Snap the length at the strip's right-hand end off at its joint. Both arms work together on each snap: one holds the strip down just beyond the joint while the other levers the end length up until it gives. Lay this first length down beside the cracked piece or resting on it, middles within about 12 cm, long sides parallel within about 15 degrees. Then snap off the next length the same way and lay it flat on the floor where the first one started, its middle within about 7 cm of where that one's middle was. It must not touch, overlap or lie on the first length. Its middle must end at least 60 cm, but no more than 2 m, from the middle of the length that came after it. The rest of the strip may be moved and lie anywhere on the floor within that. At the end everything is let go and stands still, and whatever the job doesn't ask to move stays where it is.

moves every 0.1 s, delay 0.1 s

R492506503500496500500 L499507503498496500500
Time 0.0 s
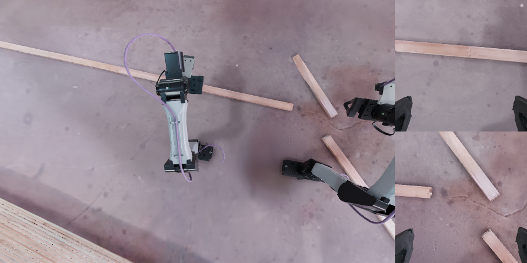C581 R639664296507588547599500484090 L474664327505587549599503485090

R485513507500491500500 L499513506496491500500
R475521511500486500500 L499523510494485500500
R469522514502482500500 L498528513493481500500
R473515513504484500500 L497523513495482500500
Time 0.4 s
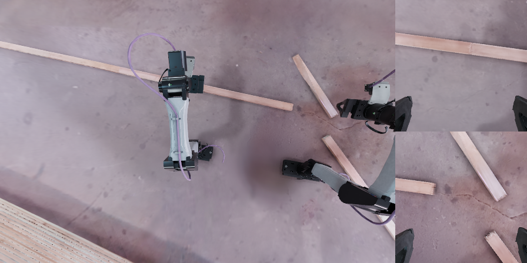C581 R633672298502590544600501495090 L475670328501590543600502493090

R473514515505483500500 L495521514496481500500
R471515517505481500500 L496521515496479500500
R473513515504483500500 L497519513496482500500
R471515515504482500500 L497523513495481499500
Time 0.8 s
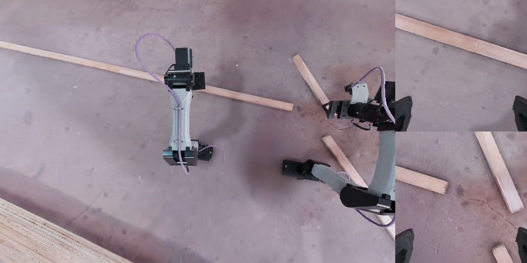C581 R625678301494589545599501511090 L474677331494593536599503510090

R469518517504481500500 L496524513495479499500
R472518515503483501500 L497521511496481499500
R471519516502482501500 L498523511496481499500
R469520518503481501500 L498525511495480498500
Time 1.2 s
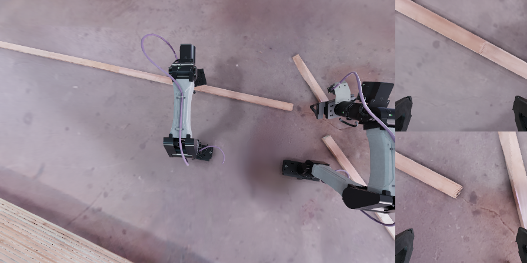C581 R618685305488589545596500527090 L473684334490595529596502527090

R471518515502482501500 L498522510496482499500
R470521515502482502500 L498524511495481498500
R469521516503481502500 L498525511495480498500
R471518514502483502500 L498521509496482498500
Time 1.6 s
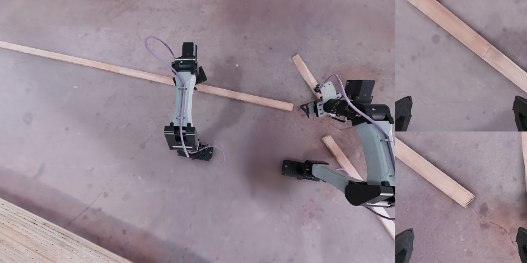C581 R610692309480588542590500543090 L473692337488597521590502543090

R468520514502481502500 L498523511495481498500
R467521516503480502500 L497522512496479497500
R470519513502482502500 L497519511496482497500
R468521513502481502500 L497519512497481496500
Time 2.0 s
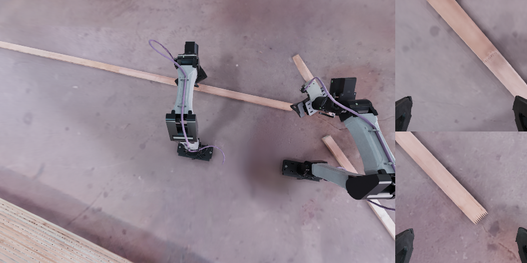C581 R601699313473588538582500558090 L473700339487599511582504557090

R467521514502480502500 L498519513497479495500
R470519511502482502500 L498516512498481495500
R468522511501481502500 L498520512497480494500
R466522512502480502500 L499521512497479493500
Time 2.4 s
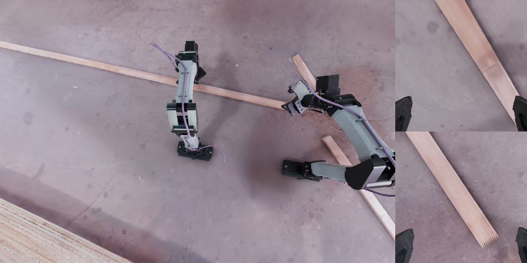C581 R593706317467588534571500570090 L473707342489599505571504570090

R469519511501482502500 L499518512497481494500
R467518513501481503500 L499521512497481494500
R466515516503480503500 L500522512497479493500
R468510516504482503500 L500519510498482493500
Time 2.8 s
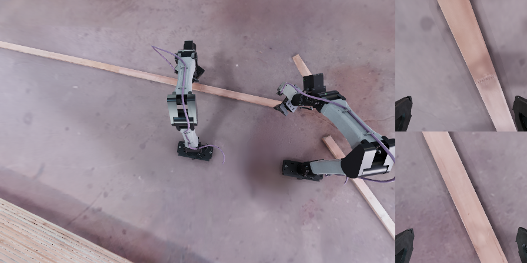C581 R585715320462589526558501581090 L473714346493600501558503581090

R468513514503482503500 L500519510497481493500
R470512512502482503500 L500518510498482493500
R470511513502483504500 L500517510498483493500
R475508509502486504500 L500514507498486494500
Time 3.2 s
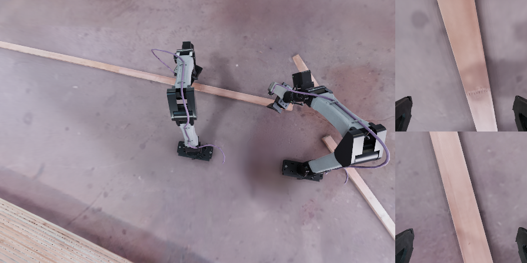C581 R578721324458588521545500589090 L472721349498600498545503589090

R479506506501488503500 L501511506498488495500
R481504505501489503500 L501509506499489495500
R481504506501490503500 L501509505498490496500
R483505503500491503500 L500508504498491496500
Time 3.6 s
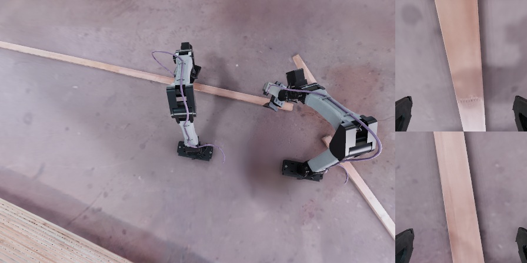C581 R574724326456588518537499593090 L473724350502600498536501593090

R484504502499492503500 L499507503498492497500
R484503502499492503500 L499507503498493497500
R485502502499492503500 L499506503498493497500
R485503501499493503500 L499507502498493496500
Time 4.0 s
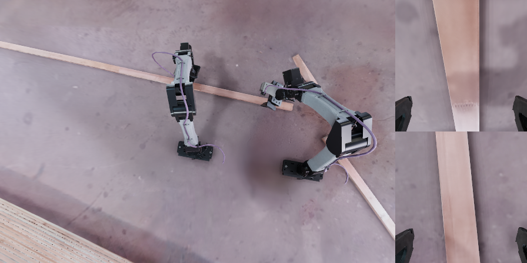C581 R571726328454588516532499595090 L473726352504600497531501595090

R488502499498494502500 L500505501498494497500
R489501498498495502500 L500504500498496498500
R491499497498496502500 L500503499498497498500
R492499496498497502500 L500503498498497498500
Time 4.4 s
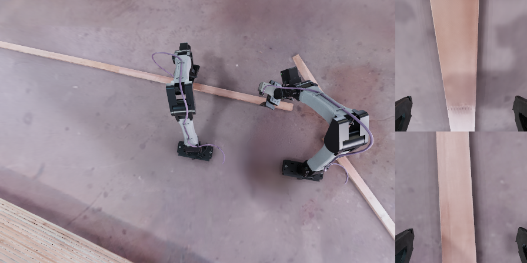C581 R570727328454587516529498596090 L473726352505600498528500596090

R493500496498497502500 L500503498497498498500
R493500496498497502500 L500503497497498498500
R494500496498498502500 L500502497497498499500
R496500497498499502500 L500500496
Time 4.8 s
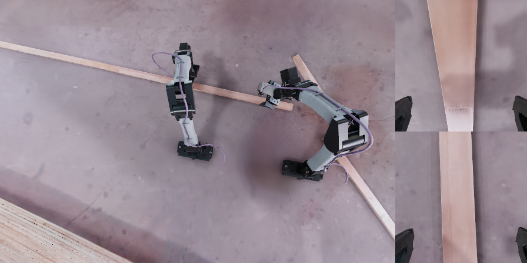C581 R569727328453587514527499596090 L473727353506600497527501596090

R498500498 L500499497
L500499498
hold
hold
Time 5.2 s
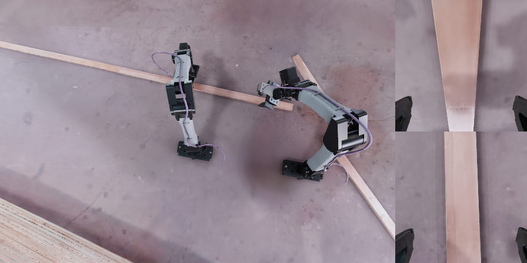C581 R568727327452586513527501596090 L473727352506600496526502596090

hold
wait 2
R500507500 L496507501
R500513501 L492514502
R500518501 L490519503
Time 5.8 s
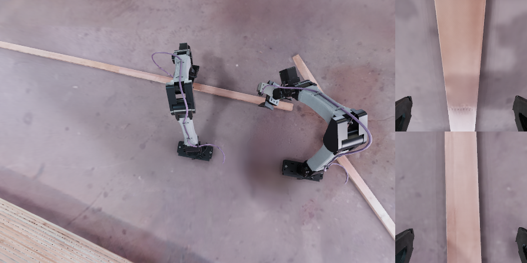C581 R568727328451586513527501596090 L472728352507600495525503597090

R500520500 L490520503
R501520498 L492519503
R501516498 L495516502
R500514499 L496514502
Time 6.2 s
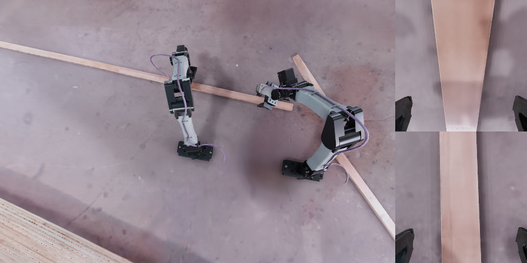C581 R568732328452587513527501596090 L469733353507600495524503597090

R500512499 L496513500
R501513498 L496513500
R501514496 L495514499
R501514496 L495514500
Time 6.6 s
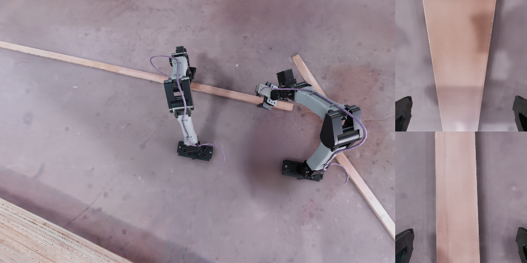C581 R568734329451586513527500596090 L468735353507600495524503597090

R501512496 L497511499
R501509497 L498508499
R501507496 L500506499
R501506496 L500505498
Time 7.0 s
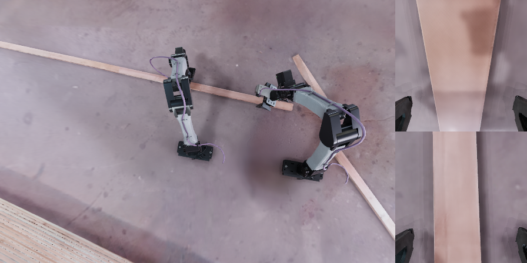C581 R568735329451586514527500596090 L467737354507600496524503597090

R501506496 L500505498
R501506495 L500506498
R501505496 L500504498
R501503498 L500503499
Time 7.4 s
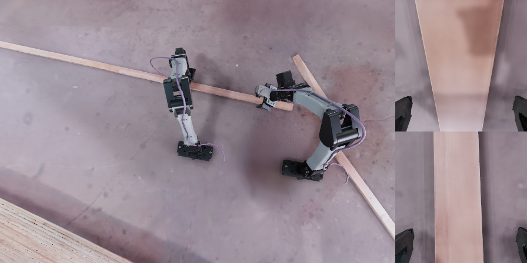C581 R568737328451586513527501596090 L467738353507600495525503597090

hold
hold
hold
hold
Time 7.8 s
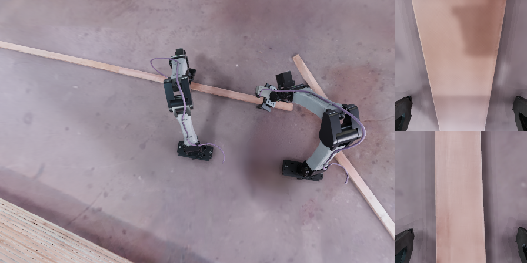C581 R568737328451586513527500596090 L467738353507600496526502597090

hold
R500501499500499499460 L500499500500500500460
R500501499499499499460 L500499500500500500460
R500500500500499499460 L500499500500500500460
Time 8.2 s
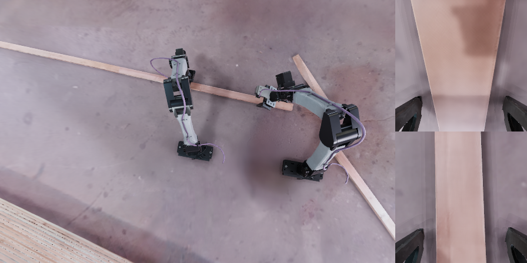C581 R568737328451586513527500596051 L467738353507600496526502597051

R501500500500500499460 L500499500500500500460
R500498501500500500460 L500499500500500500460
R501498501500500500462 L500499500500500500462
R500498501501500500462 L500499500500500500462
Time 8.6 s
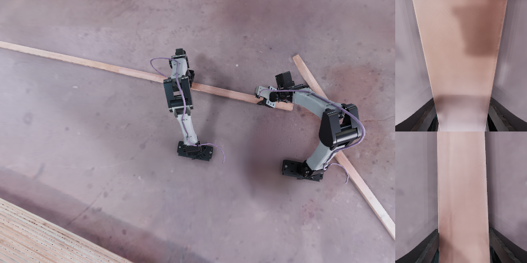C581 R568737327451587512527501596040 L467738353507600496526502597039

R500498501501500500462 L500499500500500500462
R501494501500500498490 L500500500
R501491501
R500483502500500495490
R499476502499500493490
R499469502499500490490
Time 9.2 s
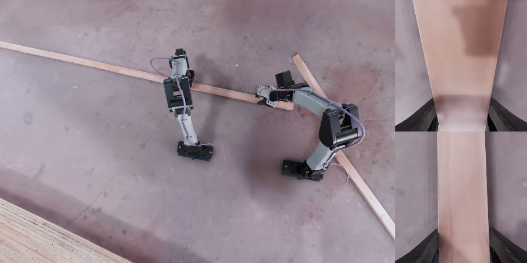C581 R568735328454588511526501597040 L467738353507600496526502597039

R499464501498501489490
R500462499498501490490
R501463498499502491490
R501469498499502493490
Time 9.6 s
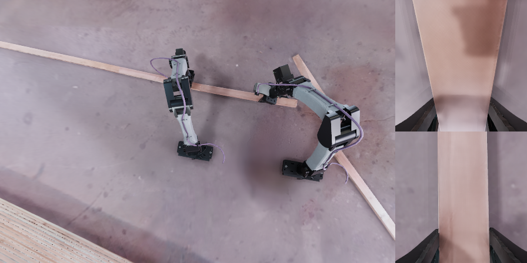C581 R568728328464593508524501597040 L467738353507600496526502597039

R503472497499502494490
R504474498500502495490
R505476498500502496490
R506477498501502496490
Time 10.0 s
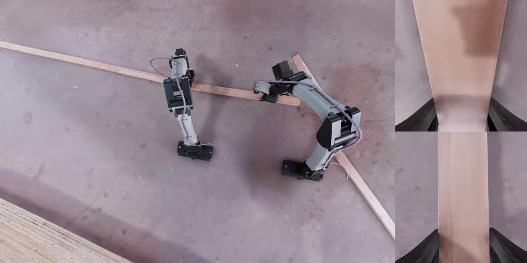C581 R568723328469595507524501597039 L467738353507600496526502597039

R506480498501502497490
R507480498501502497490
R506479500502501498490
R507477500502501497490
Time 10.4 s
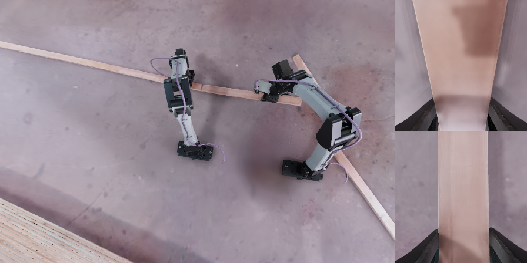C581 R569722327471596505525502597039 L467738353507600496526502597039

R506479501502501498490
R505481501502501498490
R504483502503501499490
R503484502503501500490
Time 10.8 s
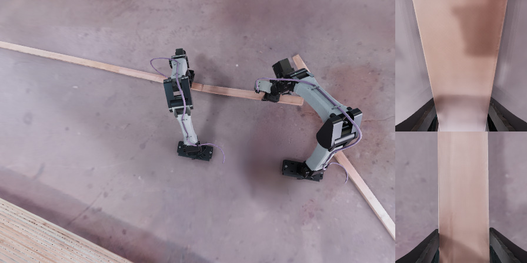C581 R570720327473596504525503597039 L467738353507600496526502597039

R503485502503501500490
R503485502503501500490
R502485502503501500490
R501487503503501500490
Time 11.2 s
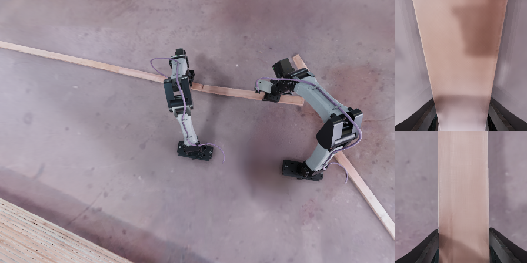C581 R570719326475597504525502597039 L467738353507600496526502597039

R499490504503501502490
R497494505502501502490
R496497504
R496499503
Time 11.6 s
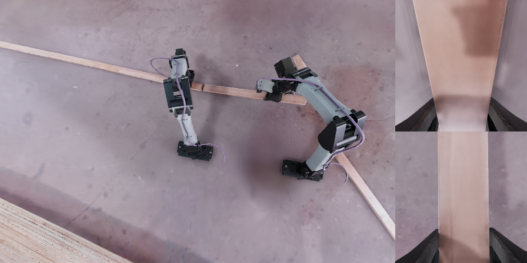C581 R571716327475597506526501597039 L467738353507600496526502597039

R497501501
R498502501
R498502501
R498502501
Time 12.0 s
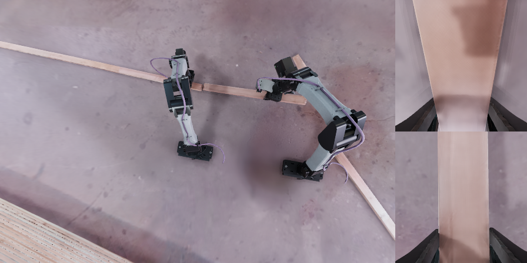C581 R571716327475597506526500596039 L467738353507600496526502597039

R498502500
R498502500
R499502500
R499502499
R500502499
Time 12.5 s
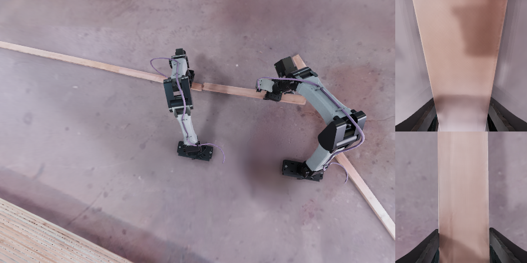C581 R570716327474596507526500596039 L467738353507600496526502597039

R500502499
R500502499
R500502499
R501502499
R501502499
R512504499501500503490 L500493500
R523505499501500505490 L500485500
R535506499502506507490 L502483500
R542499502505511509490 L504480499
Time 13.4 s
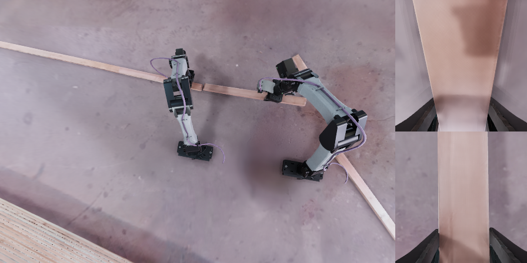C581 R576720326471596505529504596039 L467738353507600495526503597039

R540494505508515510490 L517481496
R536493506509516511490 L529482493
R529494507509515510490 L542482490
R524496507508513508490 L552482488
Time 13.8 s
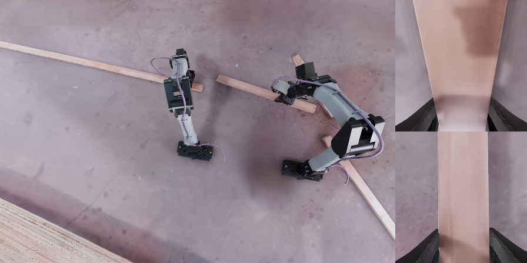C581 R590721325465593515545503589039 L470738351506600494526504596039

R521496506508512507490 L556483489
R514495506507509506490 L544484492503498498490
R516494505506509506490 L543485493503498498490
R519494506506510505490 L545486493503497498490
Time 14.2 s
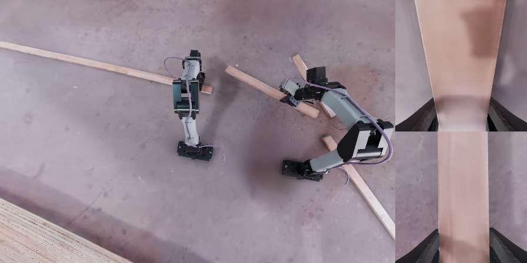C581 R596722326463590522555502583039 L483737347504600493527505596039

R523496505506512505490 L551486491503498498490
R519496504506510504490 L545485492503498498490
R519496504505510503490 L545484492503498497490
R520496505505510502490 L546485493503498497490
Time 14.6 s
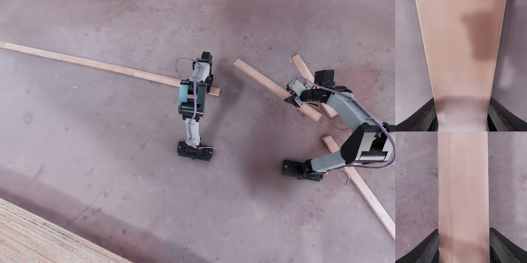C581 R603723326463589528564502577039 L495737344504600493527505596039

R525496504504512501490 L551485491503498497490
R522496504504511501490 L545486491503499497490
R523496503504511500490 L546485491503498497490
R525497503504512500490 L547485491503498497490
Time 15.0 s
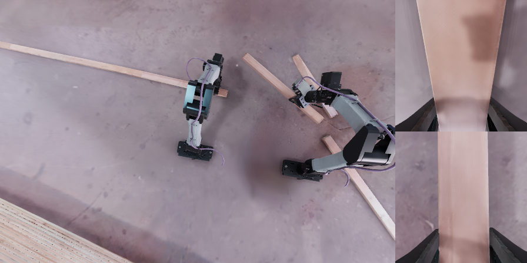C581 R609723326465588533572503569039 L506737341503600494527505596039

R529498503503513499490 L552485490503498497490
R525498504503511499490 L546485493503498496490
R525498504503511498490 L547485494503498496490
R527499503503512498490 L548485496503498496490
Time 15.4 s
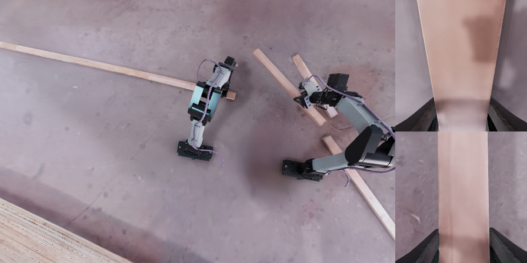C581 R616724327468587537579504561039 L518737337503600494527505596039

R532500502503514498490 L554486494503498496490
R528499503503512497490 L547489493501499497490
R528503503503510497490 L545494490
R527507504503508497490 L543495490
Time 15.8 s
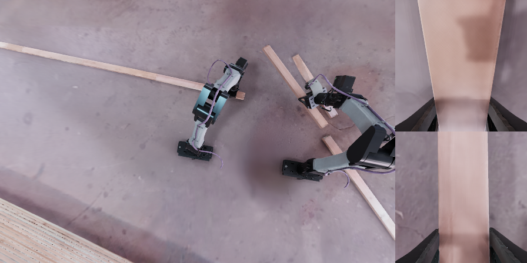C581 R623725326472587540586504551039 L530735336505600497526502596039

R528511503503507497490 L545495489
R526513502502506497490 L545493488
R518513501501504497490 L534493490
R512518501500502497490 L527496493
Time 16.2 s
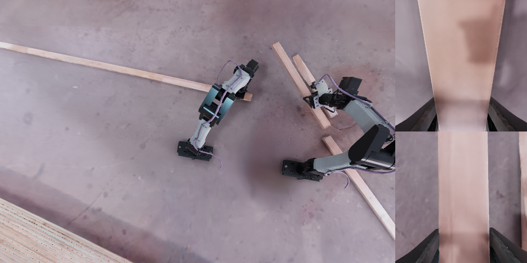C581 R630727327475586544589503545039 L541735333504600497526502596039

R508520500 L522499494
R508522500 L523501494
R508521500 L524500493
R509518501501501497490 L525499494500499497490
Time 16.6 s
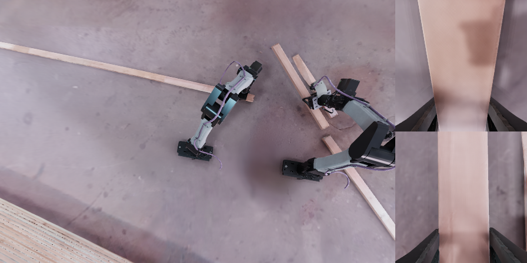C581 R630731327475587543589503545039 L542737333502600496526503597039

R509515502502501497490 L525497495500499496490
R509515501501500497490 L525498495500499496490
R509515501 L525498495500499495490
R508514500 L525498495500499495490
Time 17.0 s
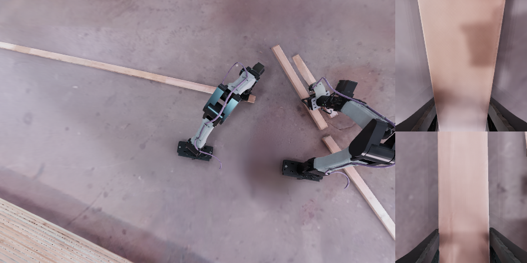C581 R631734327476587543589503545039 L544738332501600496526503597039

R507511500 L523496497500499495490
R506508500 L522495498500499495490
R505507499 L521495497500499495490
R505507499 L521495496500500495490
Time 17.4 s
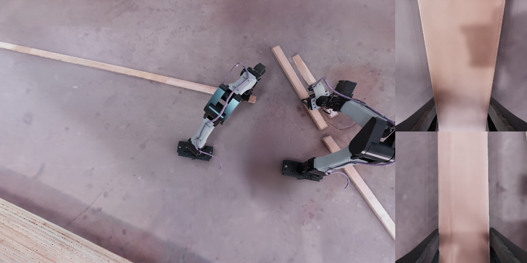C581 R632735327476587544589502545039 L545738332501600497525503597039

R505507498 L520495496500500495490
R505507498 L518496496500500495490
R504505499 L513497497499500496490
R503504499 L508498499499500496490
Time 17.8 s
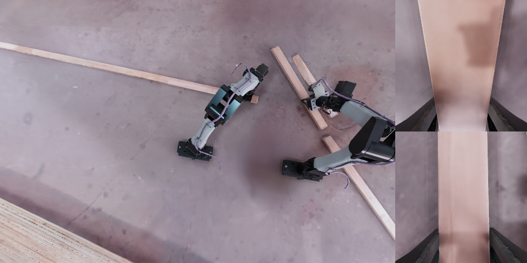C581 R632736327476587544589501545039 L548738331502600498525502597039

R503503499 L506499499499500496490
R502501499 L505500498499500497490
L505500498499500497490
L504500499499500497490
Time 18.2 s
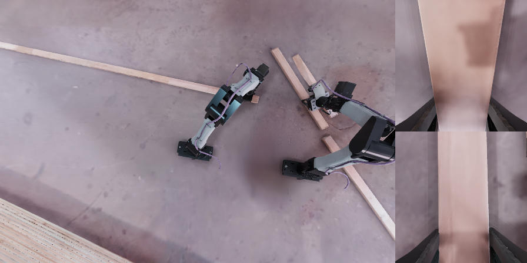C581 R633737327478587544589500545039 L549737331502600498525502597039

R498499500 L504500499499500497490
R498499501 L504500498499500497490
R498499500 L504500498499500497490
R498499501 L504500499499500497490
L504500499
L504500498
L504500498
L504499499
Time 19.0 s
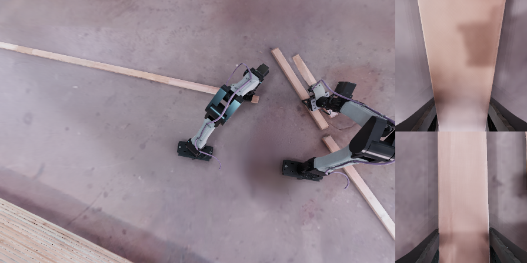C581 R633737327478587544589500545039 L549738331503600498525502597039

L504498499
L503498499
L502498500
R500499500500501500520 L502498500500500499522
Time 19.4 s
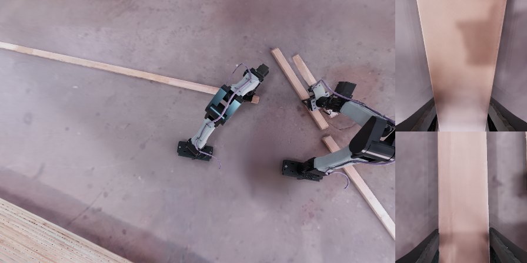C581 R633737327478587544589500545039 L549738331504600497525502597039

R500499500500501500520 L501498501500500500522
R500499500500501500518 L499498502501500501520
L482500507504499510500
L473502512506498514500
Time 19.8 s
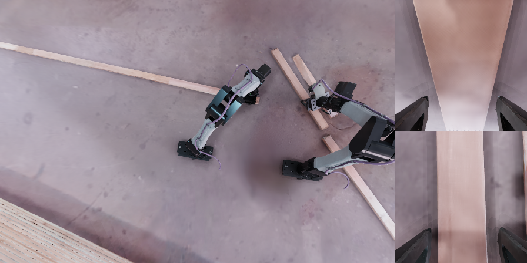C581 R634737327478587545590500544058 L557737328518598490527504596060

L472502513507498514500
R498489499 L465492514507499514530
R496478499 L459482516507499513530
R486463500501496501500 L446466521508499513516
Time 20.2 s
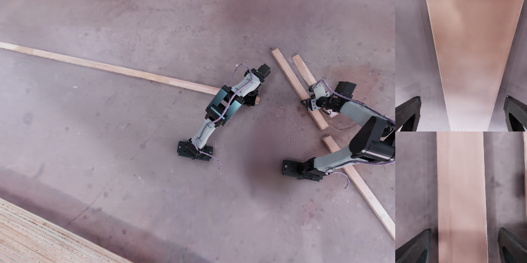C581 R633736327478587544590501544058 L554736327514598488526508596089

R478450503504493501500 L438453525510500513500
R471455502503490502532 L436454524510501514500
R468465498501489502532 L439462521509502515500
R468476496500489503517 L442471517507503515500
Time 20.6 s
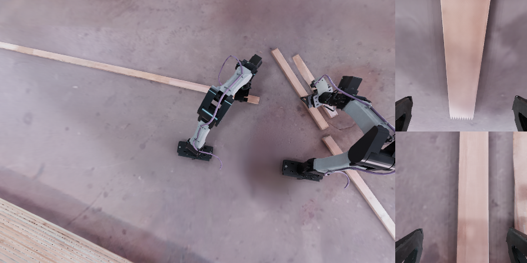C581 R626722330474584547586498550089 L541722333512599493523504597089

R477485494499492502500 L453483511505504514500
R475485496500492502500 L451485512505503514500
R472483500501491501500 L447485515506503514500
R466481502503489501500 L441483518507503514500
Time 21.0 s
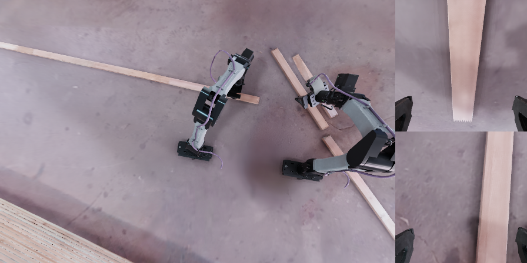C581 R618719329469585543582501557089 L531718335508599492524506597089

R474483502503491501500 L450485516508503513500
R474487501503492502500 L449490515507503514500
R472490501502491502500 L447496514507504514500
R465490502503490502500 L440500515506504515500
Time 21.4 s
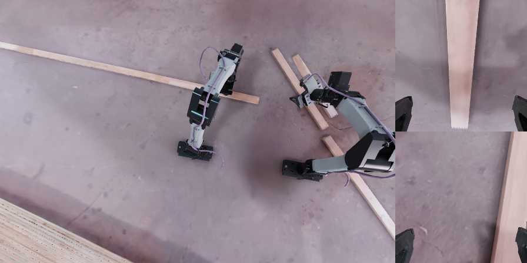C581 R609716329464583542577501564089 L520714339506600495524503597089

R472491503503492502500 L446501512505503515500
R473495504503492502500 L446502514506503515500
R472497506503492502500 L446504513505504515500
R466499507504491503500 L440506514505504515500
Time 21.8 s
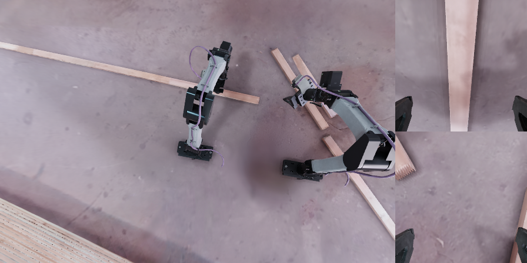C581 R600715329459582540570501571089 L509715342503600495524504597089

R472501507503493502500 L447504514506503514500
R473505506502493503500 L446505514506503515500
R472506507502492503500 L446505514506504515500
R466507507502491503500 L441505515506504515500
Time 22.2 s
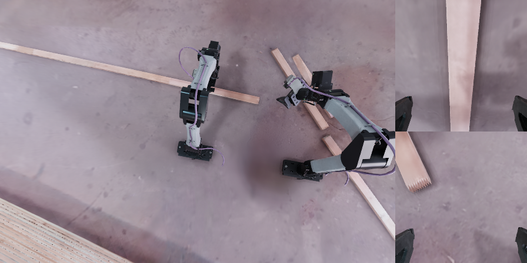C581 R591716330454581538564500577089 L497718345500600496523503597089

R472504507502493502500 L448503513505503515500
R472503507503493503500 L446504513505503515500
R471504508503492503500 L446505513504504516500
R465506509503491503500 L440508514503504516500
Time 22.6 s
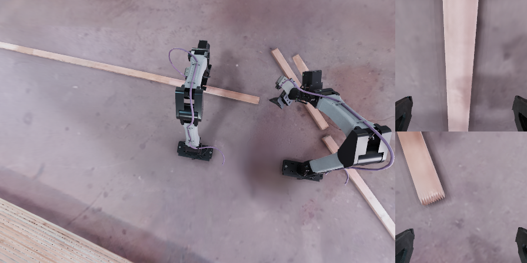C581 R582718331450579535557500582089 L486718349498600500523501597089

R472505507502492503500 L446508511502503516500
R472504506502492503500 L446510511501503516500
R471504507502492503500 L445513512501503516500
R464505507502490503500 L440515514501503516500
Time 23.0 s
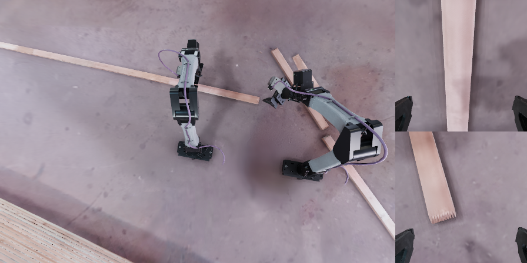C581 R573719332446578532551500586089 L475719352495600502524499597089

R470505505502492503500 L446512512501502516500
R471506504502492503500 L446510513501503517500
R471506505502492503500 L445509515501503517500
R465507507502490503500 L439510516500503517500
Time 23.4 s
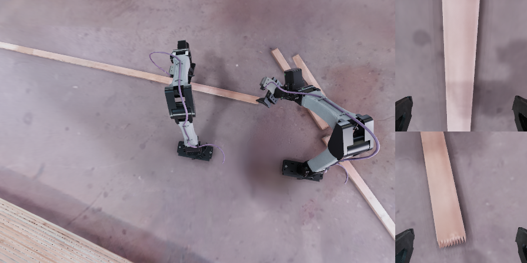C581 R563721333441576528543501590089 L464722355492600504524499597089

R471506505502491503500 L445510512500502516500
R471506504501491503500 L444510510499502516500
R471506504502491503500 L445510510499502516500
R467507504502490503500 L443510512499502516500
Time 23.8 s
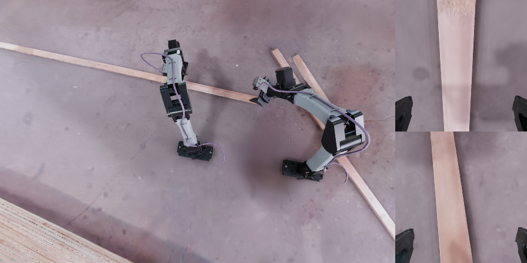C581 R554722334437574524536501593089 L453724358489599505524497597089

R471508501501491502500 L446510508498501516500
R476507501501493502500 L451509506498502515500
R481506502501495501500 L457508505497502514500
R483506502501496501500 L460508505497502514500
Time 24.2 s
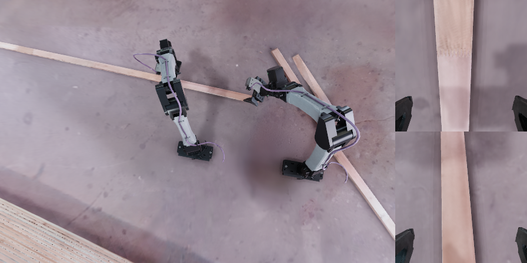C581 R546723334435573520530501595089 L443725361486599507525497597089

R484506502501497501500 L461508503497501514500
R486506502 L464508500496500513500
R489506503 L467507500496500513500
R490506504 L468506501497500513500
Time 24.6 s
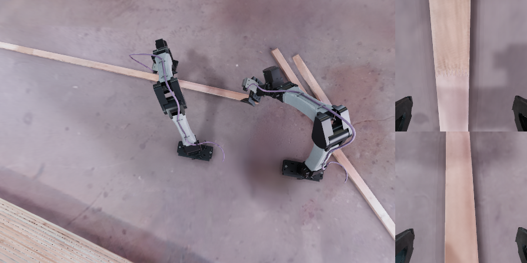C581 R542724334434573519528500596089 L439726363485599508525496597089

R490506504 L469507499496500513500
R490506503500499500500 L468507498496500513500
R491506503 L469507498496500512500
R494505503 L472507497496500512500
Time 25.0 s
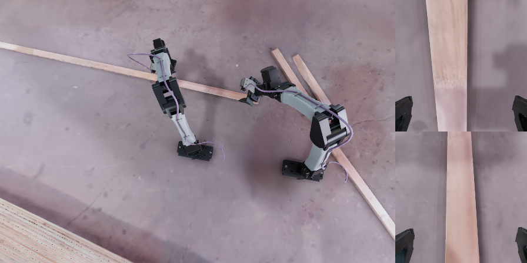C581 R540724335433572518527500596089 L436726364485599508526496597089

R497506502 L475506497496500512500
R498506502 L477506497496500512500
R498506502 L478506497496499512500
R498506502 L478506497496499512500
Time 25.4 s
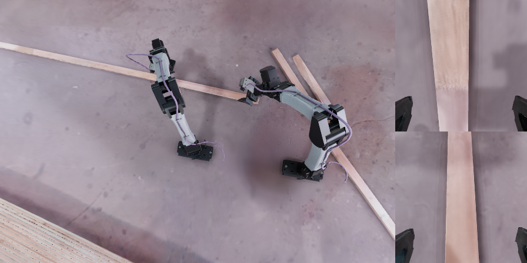C581 R540724335433572518527500596089 L435727364484598508526497596089

R499506501 L479505497496499511500
R499504500 L482502497497499510500
L485498498498499509500
L489497498499499507500
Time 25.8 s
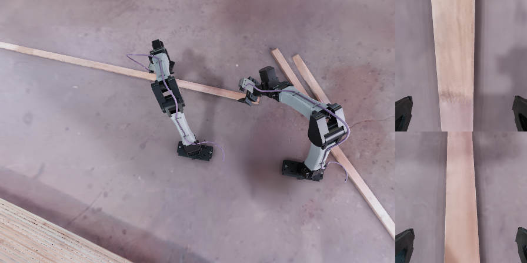C581 R539726335433572518526501596089 L431728363478597505526501597089

L494498498499499504500
L497498499
hold
hold
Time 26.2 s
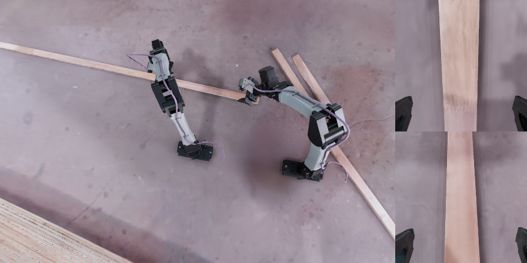C581 R539726335433572518526501596089 L429728363474596505526502597089

hold
L501501498
L502501499
L501501499
hold
R499506500 L495507501
R497513501 L489513502
R496519500 L485518503
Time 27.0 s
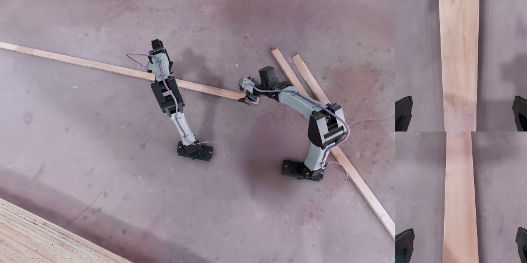C581 R539726336433572518527500596089 L428729363474596504525503597089

R496520499 L485519504
R496517499 L488516506
R498513498 L492510508502502500500
R499512497 L494507508503502500500
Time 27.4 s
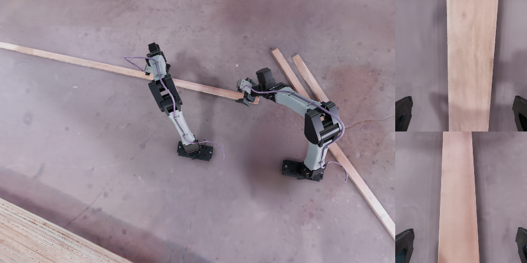C581 R537731336433572519527500596089 L423734362474597502524505597089

R500512497 L495507508503502500500
R500513496 L494508507
R500514495 L494509506
R500514494 L495510506
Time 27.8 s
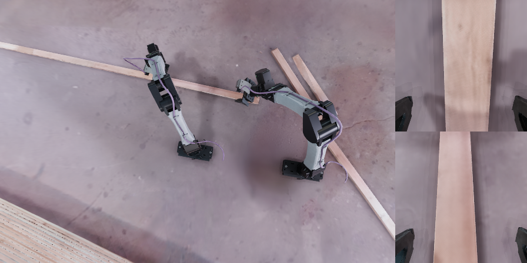C581 R536733337433572519527499596089 L421736363474596503524504597089

R500513494 L496508506
R501511494 L498505506
R502509494 L500503506
R503508494 L500502506
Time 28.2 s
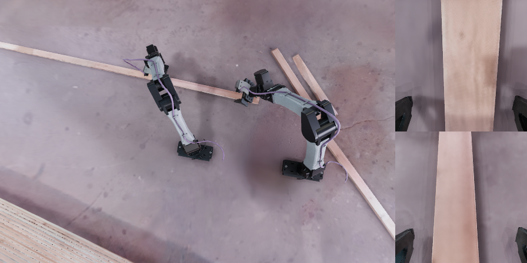C581 R536734337433571519527499596089 L420737364474596503524504597089

R503508494 L501502505
R503507494 L501502504
R502505496 L501503504
R501503498 L501503503
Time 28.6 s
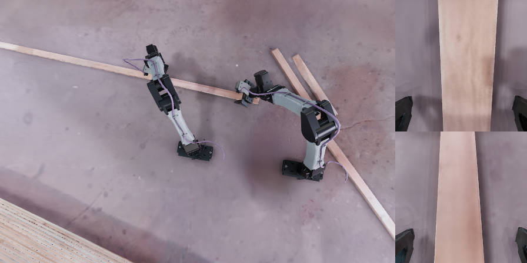C581 R536736336433572518527500596089 L420737364474596504525503597089

L501502502
hold
hold
hold
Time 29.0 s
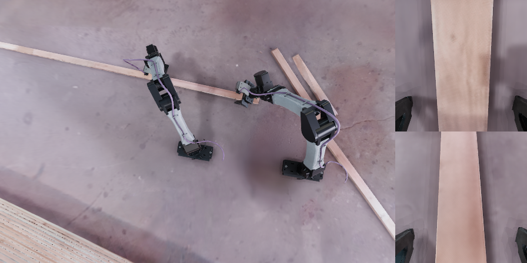C581 R537736336433572518527500596089 L420738365474597505526502597089

hold
hold
R500500500500499500460 L500500499499500500460
R500500500500499500460 L500500499499500500460
R500499500500499500460 L500500500500500500460
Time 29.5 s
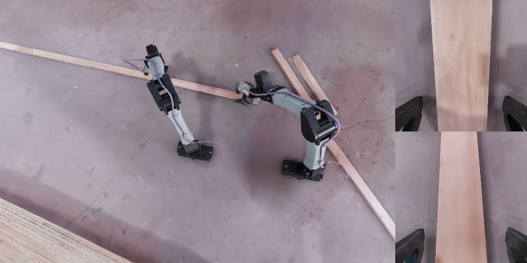C581 R537737335434573518527501596051 L420738365474597505526502597050

R500498500500500500460 L500500499499500500460
R500498501500500500460 L500500499499500500460
R500498501501500500462 L500500499500500500462
R500498501501500500462 L500500499500500500462
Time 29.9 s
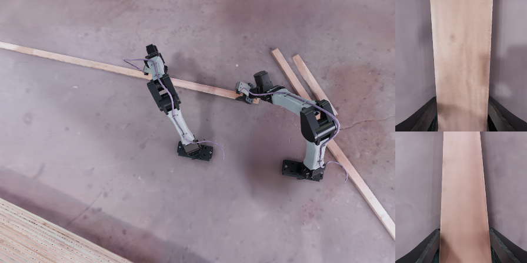C581 R536737335433573518526501596039 L420738365474597505526502597039

R500498501500500500462 L500500499500500500462
R500493501 L500501499
R500489501500500498490
R499479501499500495490
R499470501499500493490
R499461500498500491490
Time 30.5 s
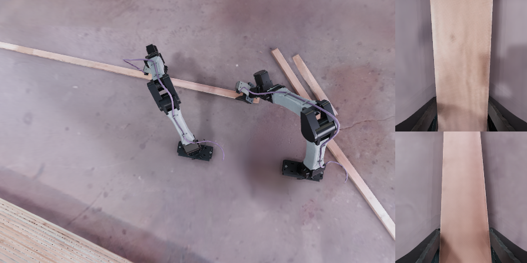C581 R537735336435575516526501597039 L420738365474597505526502597039

R498455499498501490490
R499451498498501489490
R499451497498502491490
R500457496499502493490
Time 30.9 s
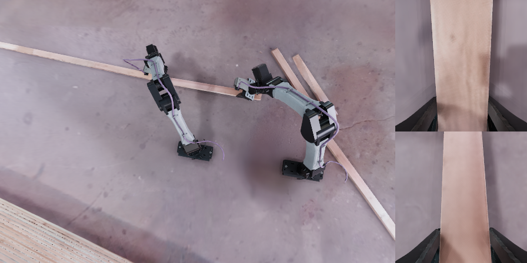C581 R537726337443581513524501597039 L420738365474597505525502597039

R502463495499502494490
R503466495500502495490
R504468496500502496490
R505471496500502497490
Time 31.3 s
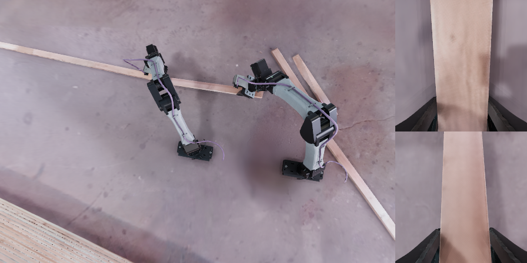C581 R536720336448584512525501597039 L420738365474597505525502597039

R505474496500501497490
R506474497
R507473498500501498490
R506473498501501498490
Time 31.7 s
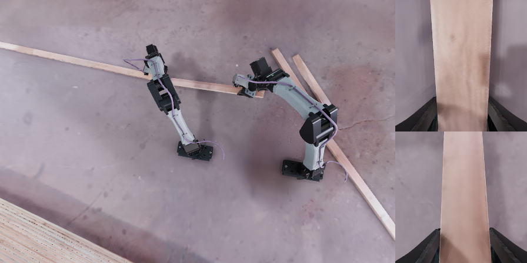C581 R537717335451586511525502597039 L420738365474597505525502597039

R506474499
R505477500
R504479500
R503480500
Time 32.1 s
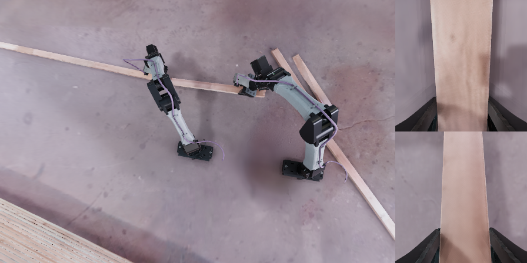C581 R537716335452587510526503597039 L420738365474597505525502597039

R503480500
R503481501
R501484501
R498487503503500502490
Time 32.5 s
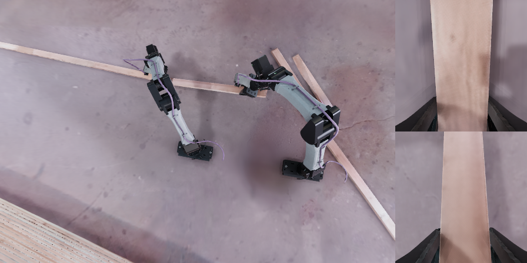C581 R539713334454588510527502596039 L420738365474597505525502597039

R495491504503499502490
R495493505502499503490
R495494505502499503490
R496497503501499503490
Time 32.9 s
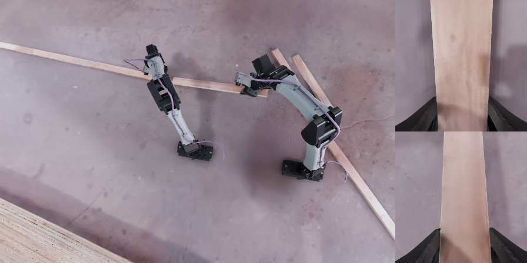C581 R539711335454588512527501596039 L420738365474597505525502597039

R495500501
R496500501
R496500500
R497500500
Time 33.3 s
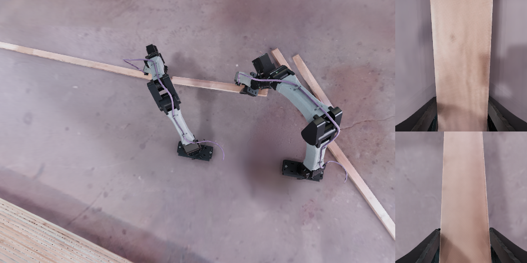C581 R539711335453587512526500597039 L420738365474597505525502597039

R498501500
R499502499
R500502499
R500502499
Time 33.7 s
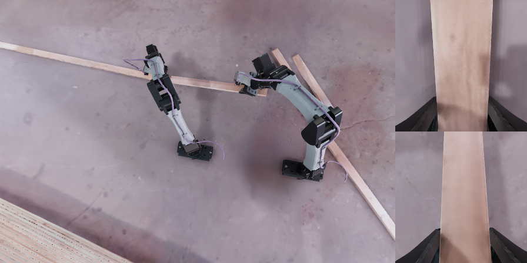C581 R538710335452587512526501597039 L420738365474597505525502597039

R501503499
R501503499
R501502499
R501503499
R501502499
R501502499
R512507496500500502490 L501501499500500500540
R523512493501500504490 L501501499499500500540
R535514491502501507490 L500501500500500500540
R539507497505501510490 L500499501500500500514
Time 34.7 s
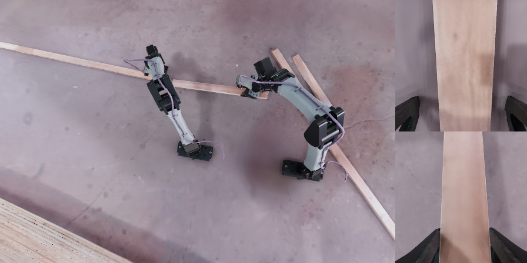C581 R544717330451587509526505597039 L420739365474597504525502597081

R536501502508501511490 L500499502500500500509
R533501502509499512490 L501494501
R530503500509498513490 L501488501
R528504497508497513490 L501483501
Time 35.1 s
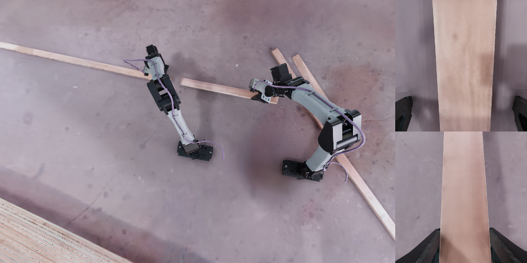C581 R558721328444582514529504596039 L420738365474597504525502597089

R530505496507497512490 L500473502
R531505496507497511490 L500465503
R531505496506497510490 L500461502
R531506494505497507490 L501457501
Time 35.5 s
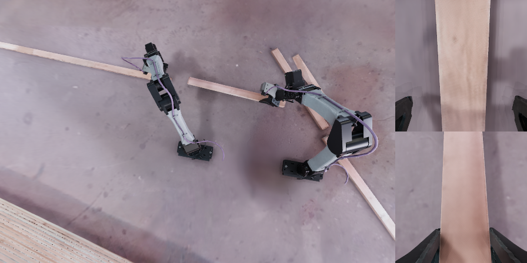C581 R570725326437576517529503596039 L420733366475597504525503597089

R530507492504497505490 L501457499
R527508490503497504490 L501457499
R520505491502497504490 L502462498
R512508493501497503490 L502466497
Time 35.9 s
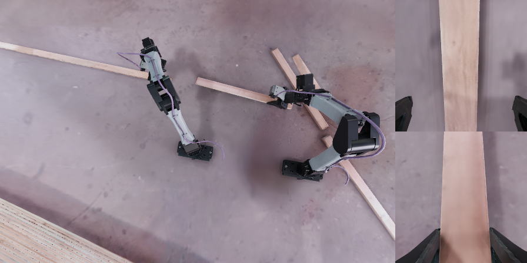C581 R581729325436574519529500596039 L420726366475597504525503597089

R505510494500497503490 L502469497
R502513493499497503490 L501469500
R502515492498498503490 L501471501503500501500
R503518492496499503490 L501473500503500501500
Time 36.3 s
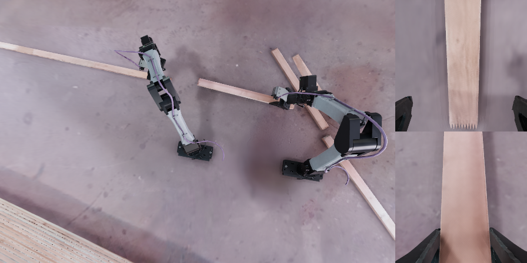C581 R582730325435573521527496596039 L420723365475597502526504597089

R503519491495499503490 L501475500
R503520491494499503490 L501474501503500501500
R502520490494499503490 L500473502504500501500
R502519490494499503490 L500474502504500501500
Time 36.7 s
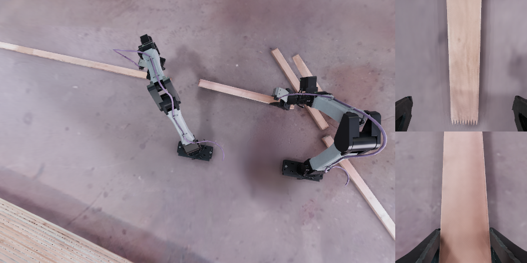C581 R583732325435573522527495596039 L420722365475597502526504597089

R501516490494500503490 L501477501503500501500
R500514490494500503490 L501477501503500501500
R499512490494500503490 L500478501503500501500
R499511490494500503490 L501480501503500501500
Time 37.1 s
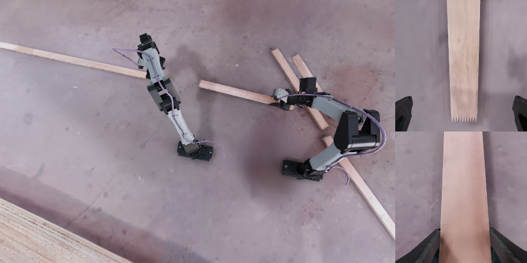C581 R584734325435573522527495596039 L420721365475597502526504597089

R499511489494500503490 L501481501503500501500
R499512489493500503490 L500481502503500501500
R500510490494500502490 L500482502504500501500
R500506494495500501490 L500484502503500501500
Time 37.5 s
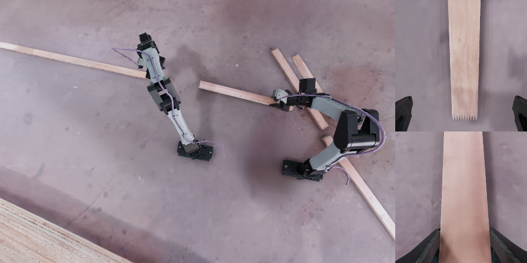C581 R583736324433572520526497596039 L420718365475597503526504597089

R500504494496500501490 L501490501
R500503495497500500490
R500503496 L501505499
R501502496 L501505499
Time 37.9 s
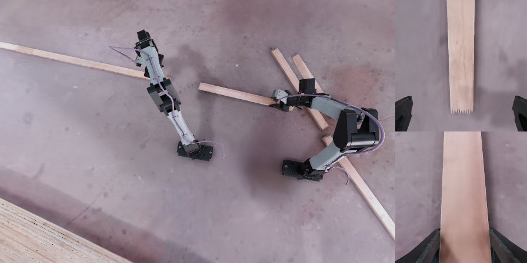C581 R583736324433571520526498597039 L420714366474596505525502597089

R501502497 L501505500
R501502498 L501505499
L501505499
L501505500
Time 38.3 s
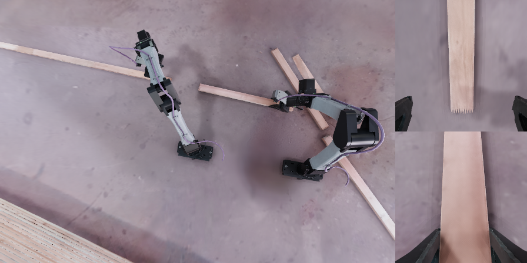C581 R583736323433572518526500597039 L420715366474597505526502597089

L501505499
L501505499
L501505499
L501505499
L501504499
L500504499
L500503499
L500503500
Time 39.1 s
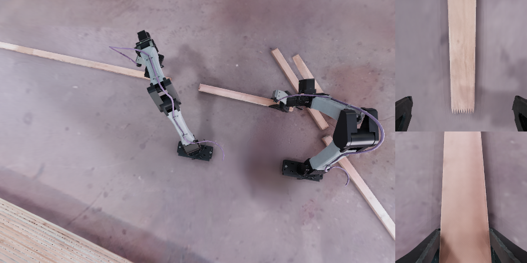C581 R583736323433572518526500597039 L420715365475597504526502597089

hold
hold
R500500500500500500522
R500500500500500500522
R500500500500500500520
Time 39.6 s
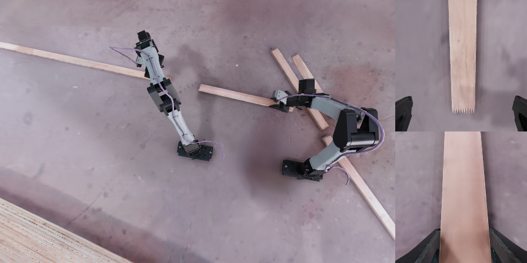C581 R583736323432571518526500597059 L420715365475597504526502597089

hold
R502502501
R502502500
R502502500
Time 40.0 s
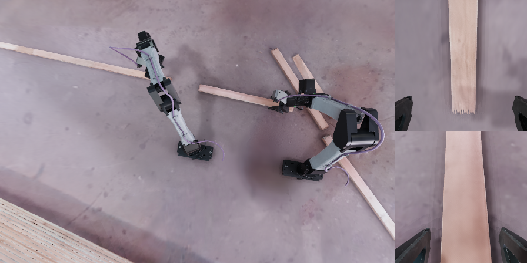C581 R583736322432571518526500597060 L420716365475597504526503597089

R504493500500501498530 L499498501
R506484499500501498530 L499498501
R510469499500501498516
R513453500 L500498501
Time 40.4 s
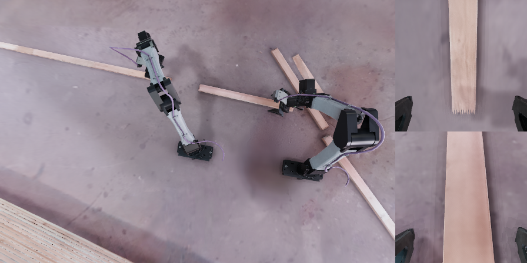C581 R584735321432572516527504596089 L420716365475597504526503597089

R514441503504500499500
R513439502505498499500
R510452498503498499500
R506463494
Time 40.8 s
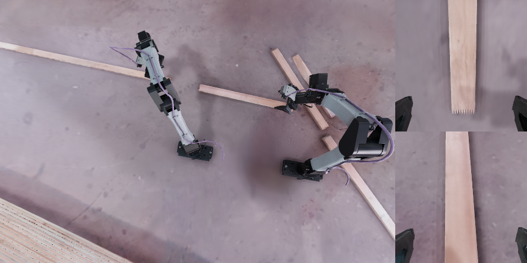C581 R589720323433571520529501596089 L420716365475597504526503597089

R503476494
R501482496
R500485500503498500500
R499484503504498500500
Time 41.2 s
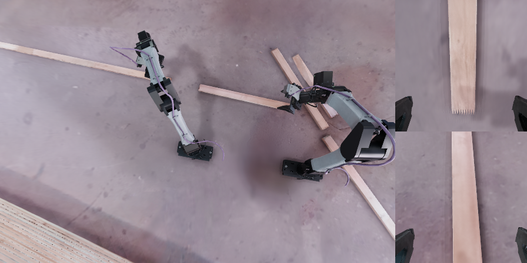C581 R590718320433572516528505596089 L420716365475597504526503597089

R499484504505498500500
R499484505506498500500
R499486504505498500500
R499490503504499500500
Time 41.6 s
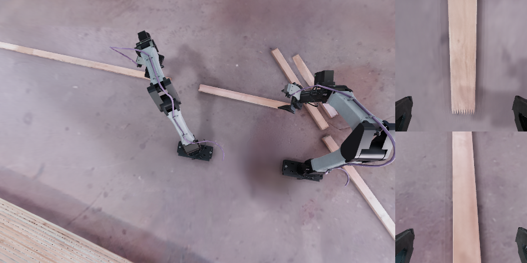C581 R590715321433572518527502596089 L420716365475597504526503597089

R499495501
R499500499
hold
R499502499
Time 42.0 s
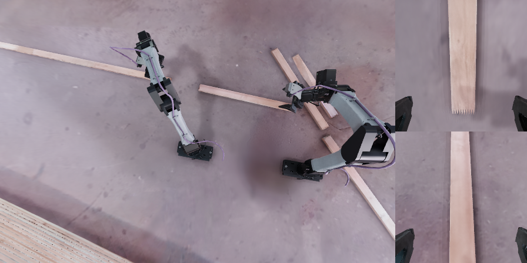C581 R589714322433572519527500596089 L420716365475597504526503597089

R499502499
R499502499
R499502499
R499502499
R500502498
R500502498
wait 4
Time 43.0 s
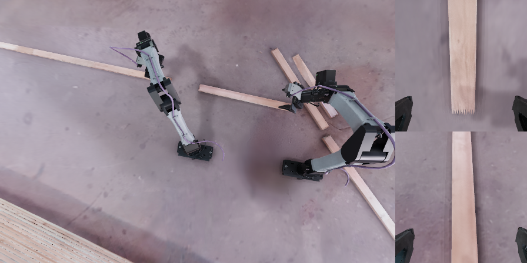C581 R589714321433572518527501596089 L420716365475597504526503597089

hold
hold
hold
hold
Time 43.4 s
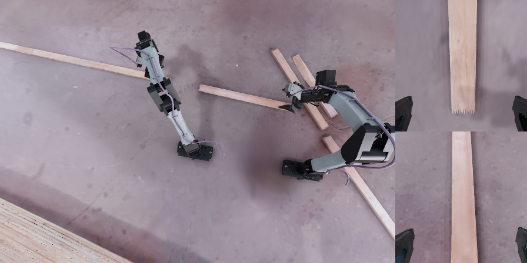C581 R589714321433572518527500596089 L420716365475597504526503597089

hold
hold
hold
hold
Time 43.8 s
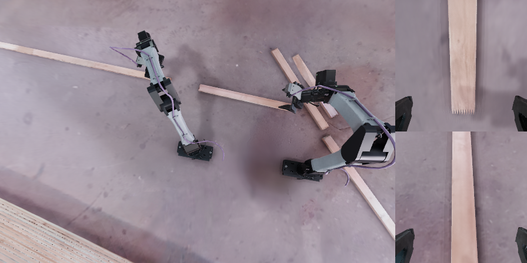C581 R589714321433572518527500596089 L420716365475597504526503597089

hold
hold
hold
hold
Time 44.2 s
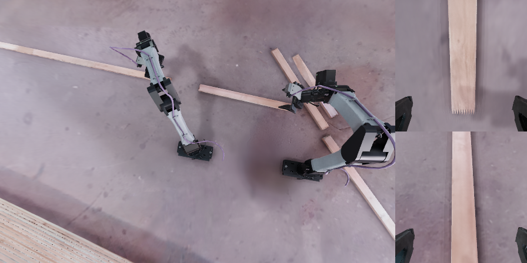C581 R589714321433572518527500596089 L420716365475597504526503597089

done
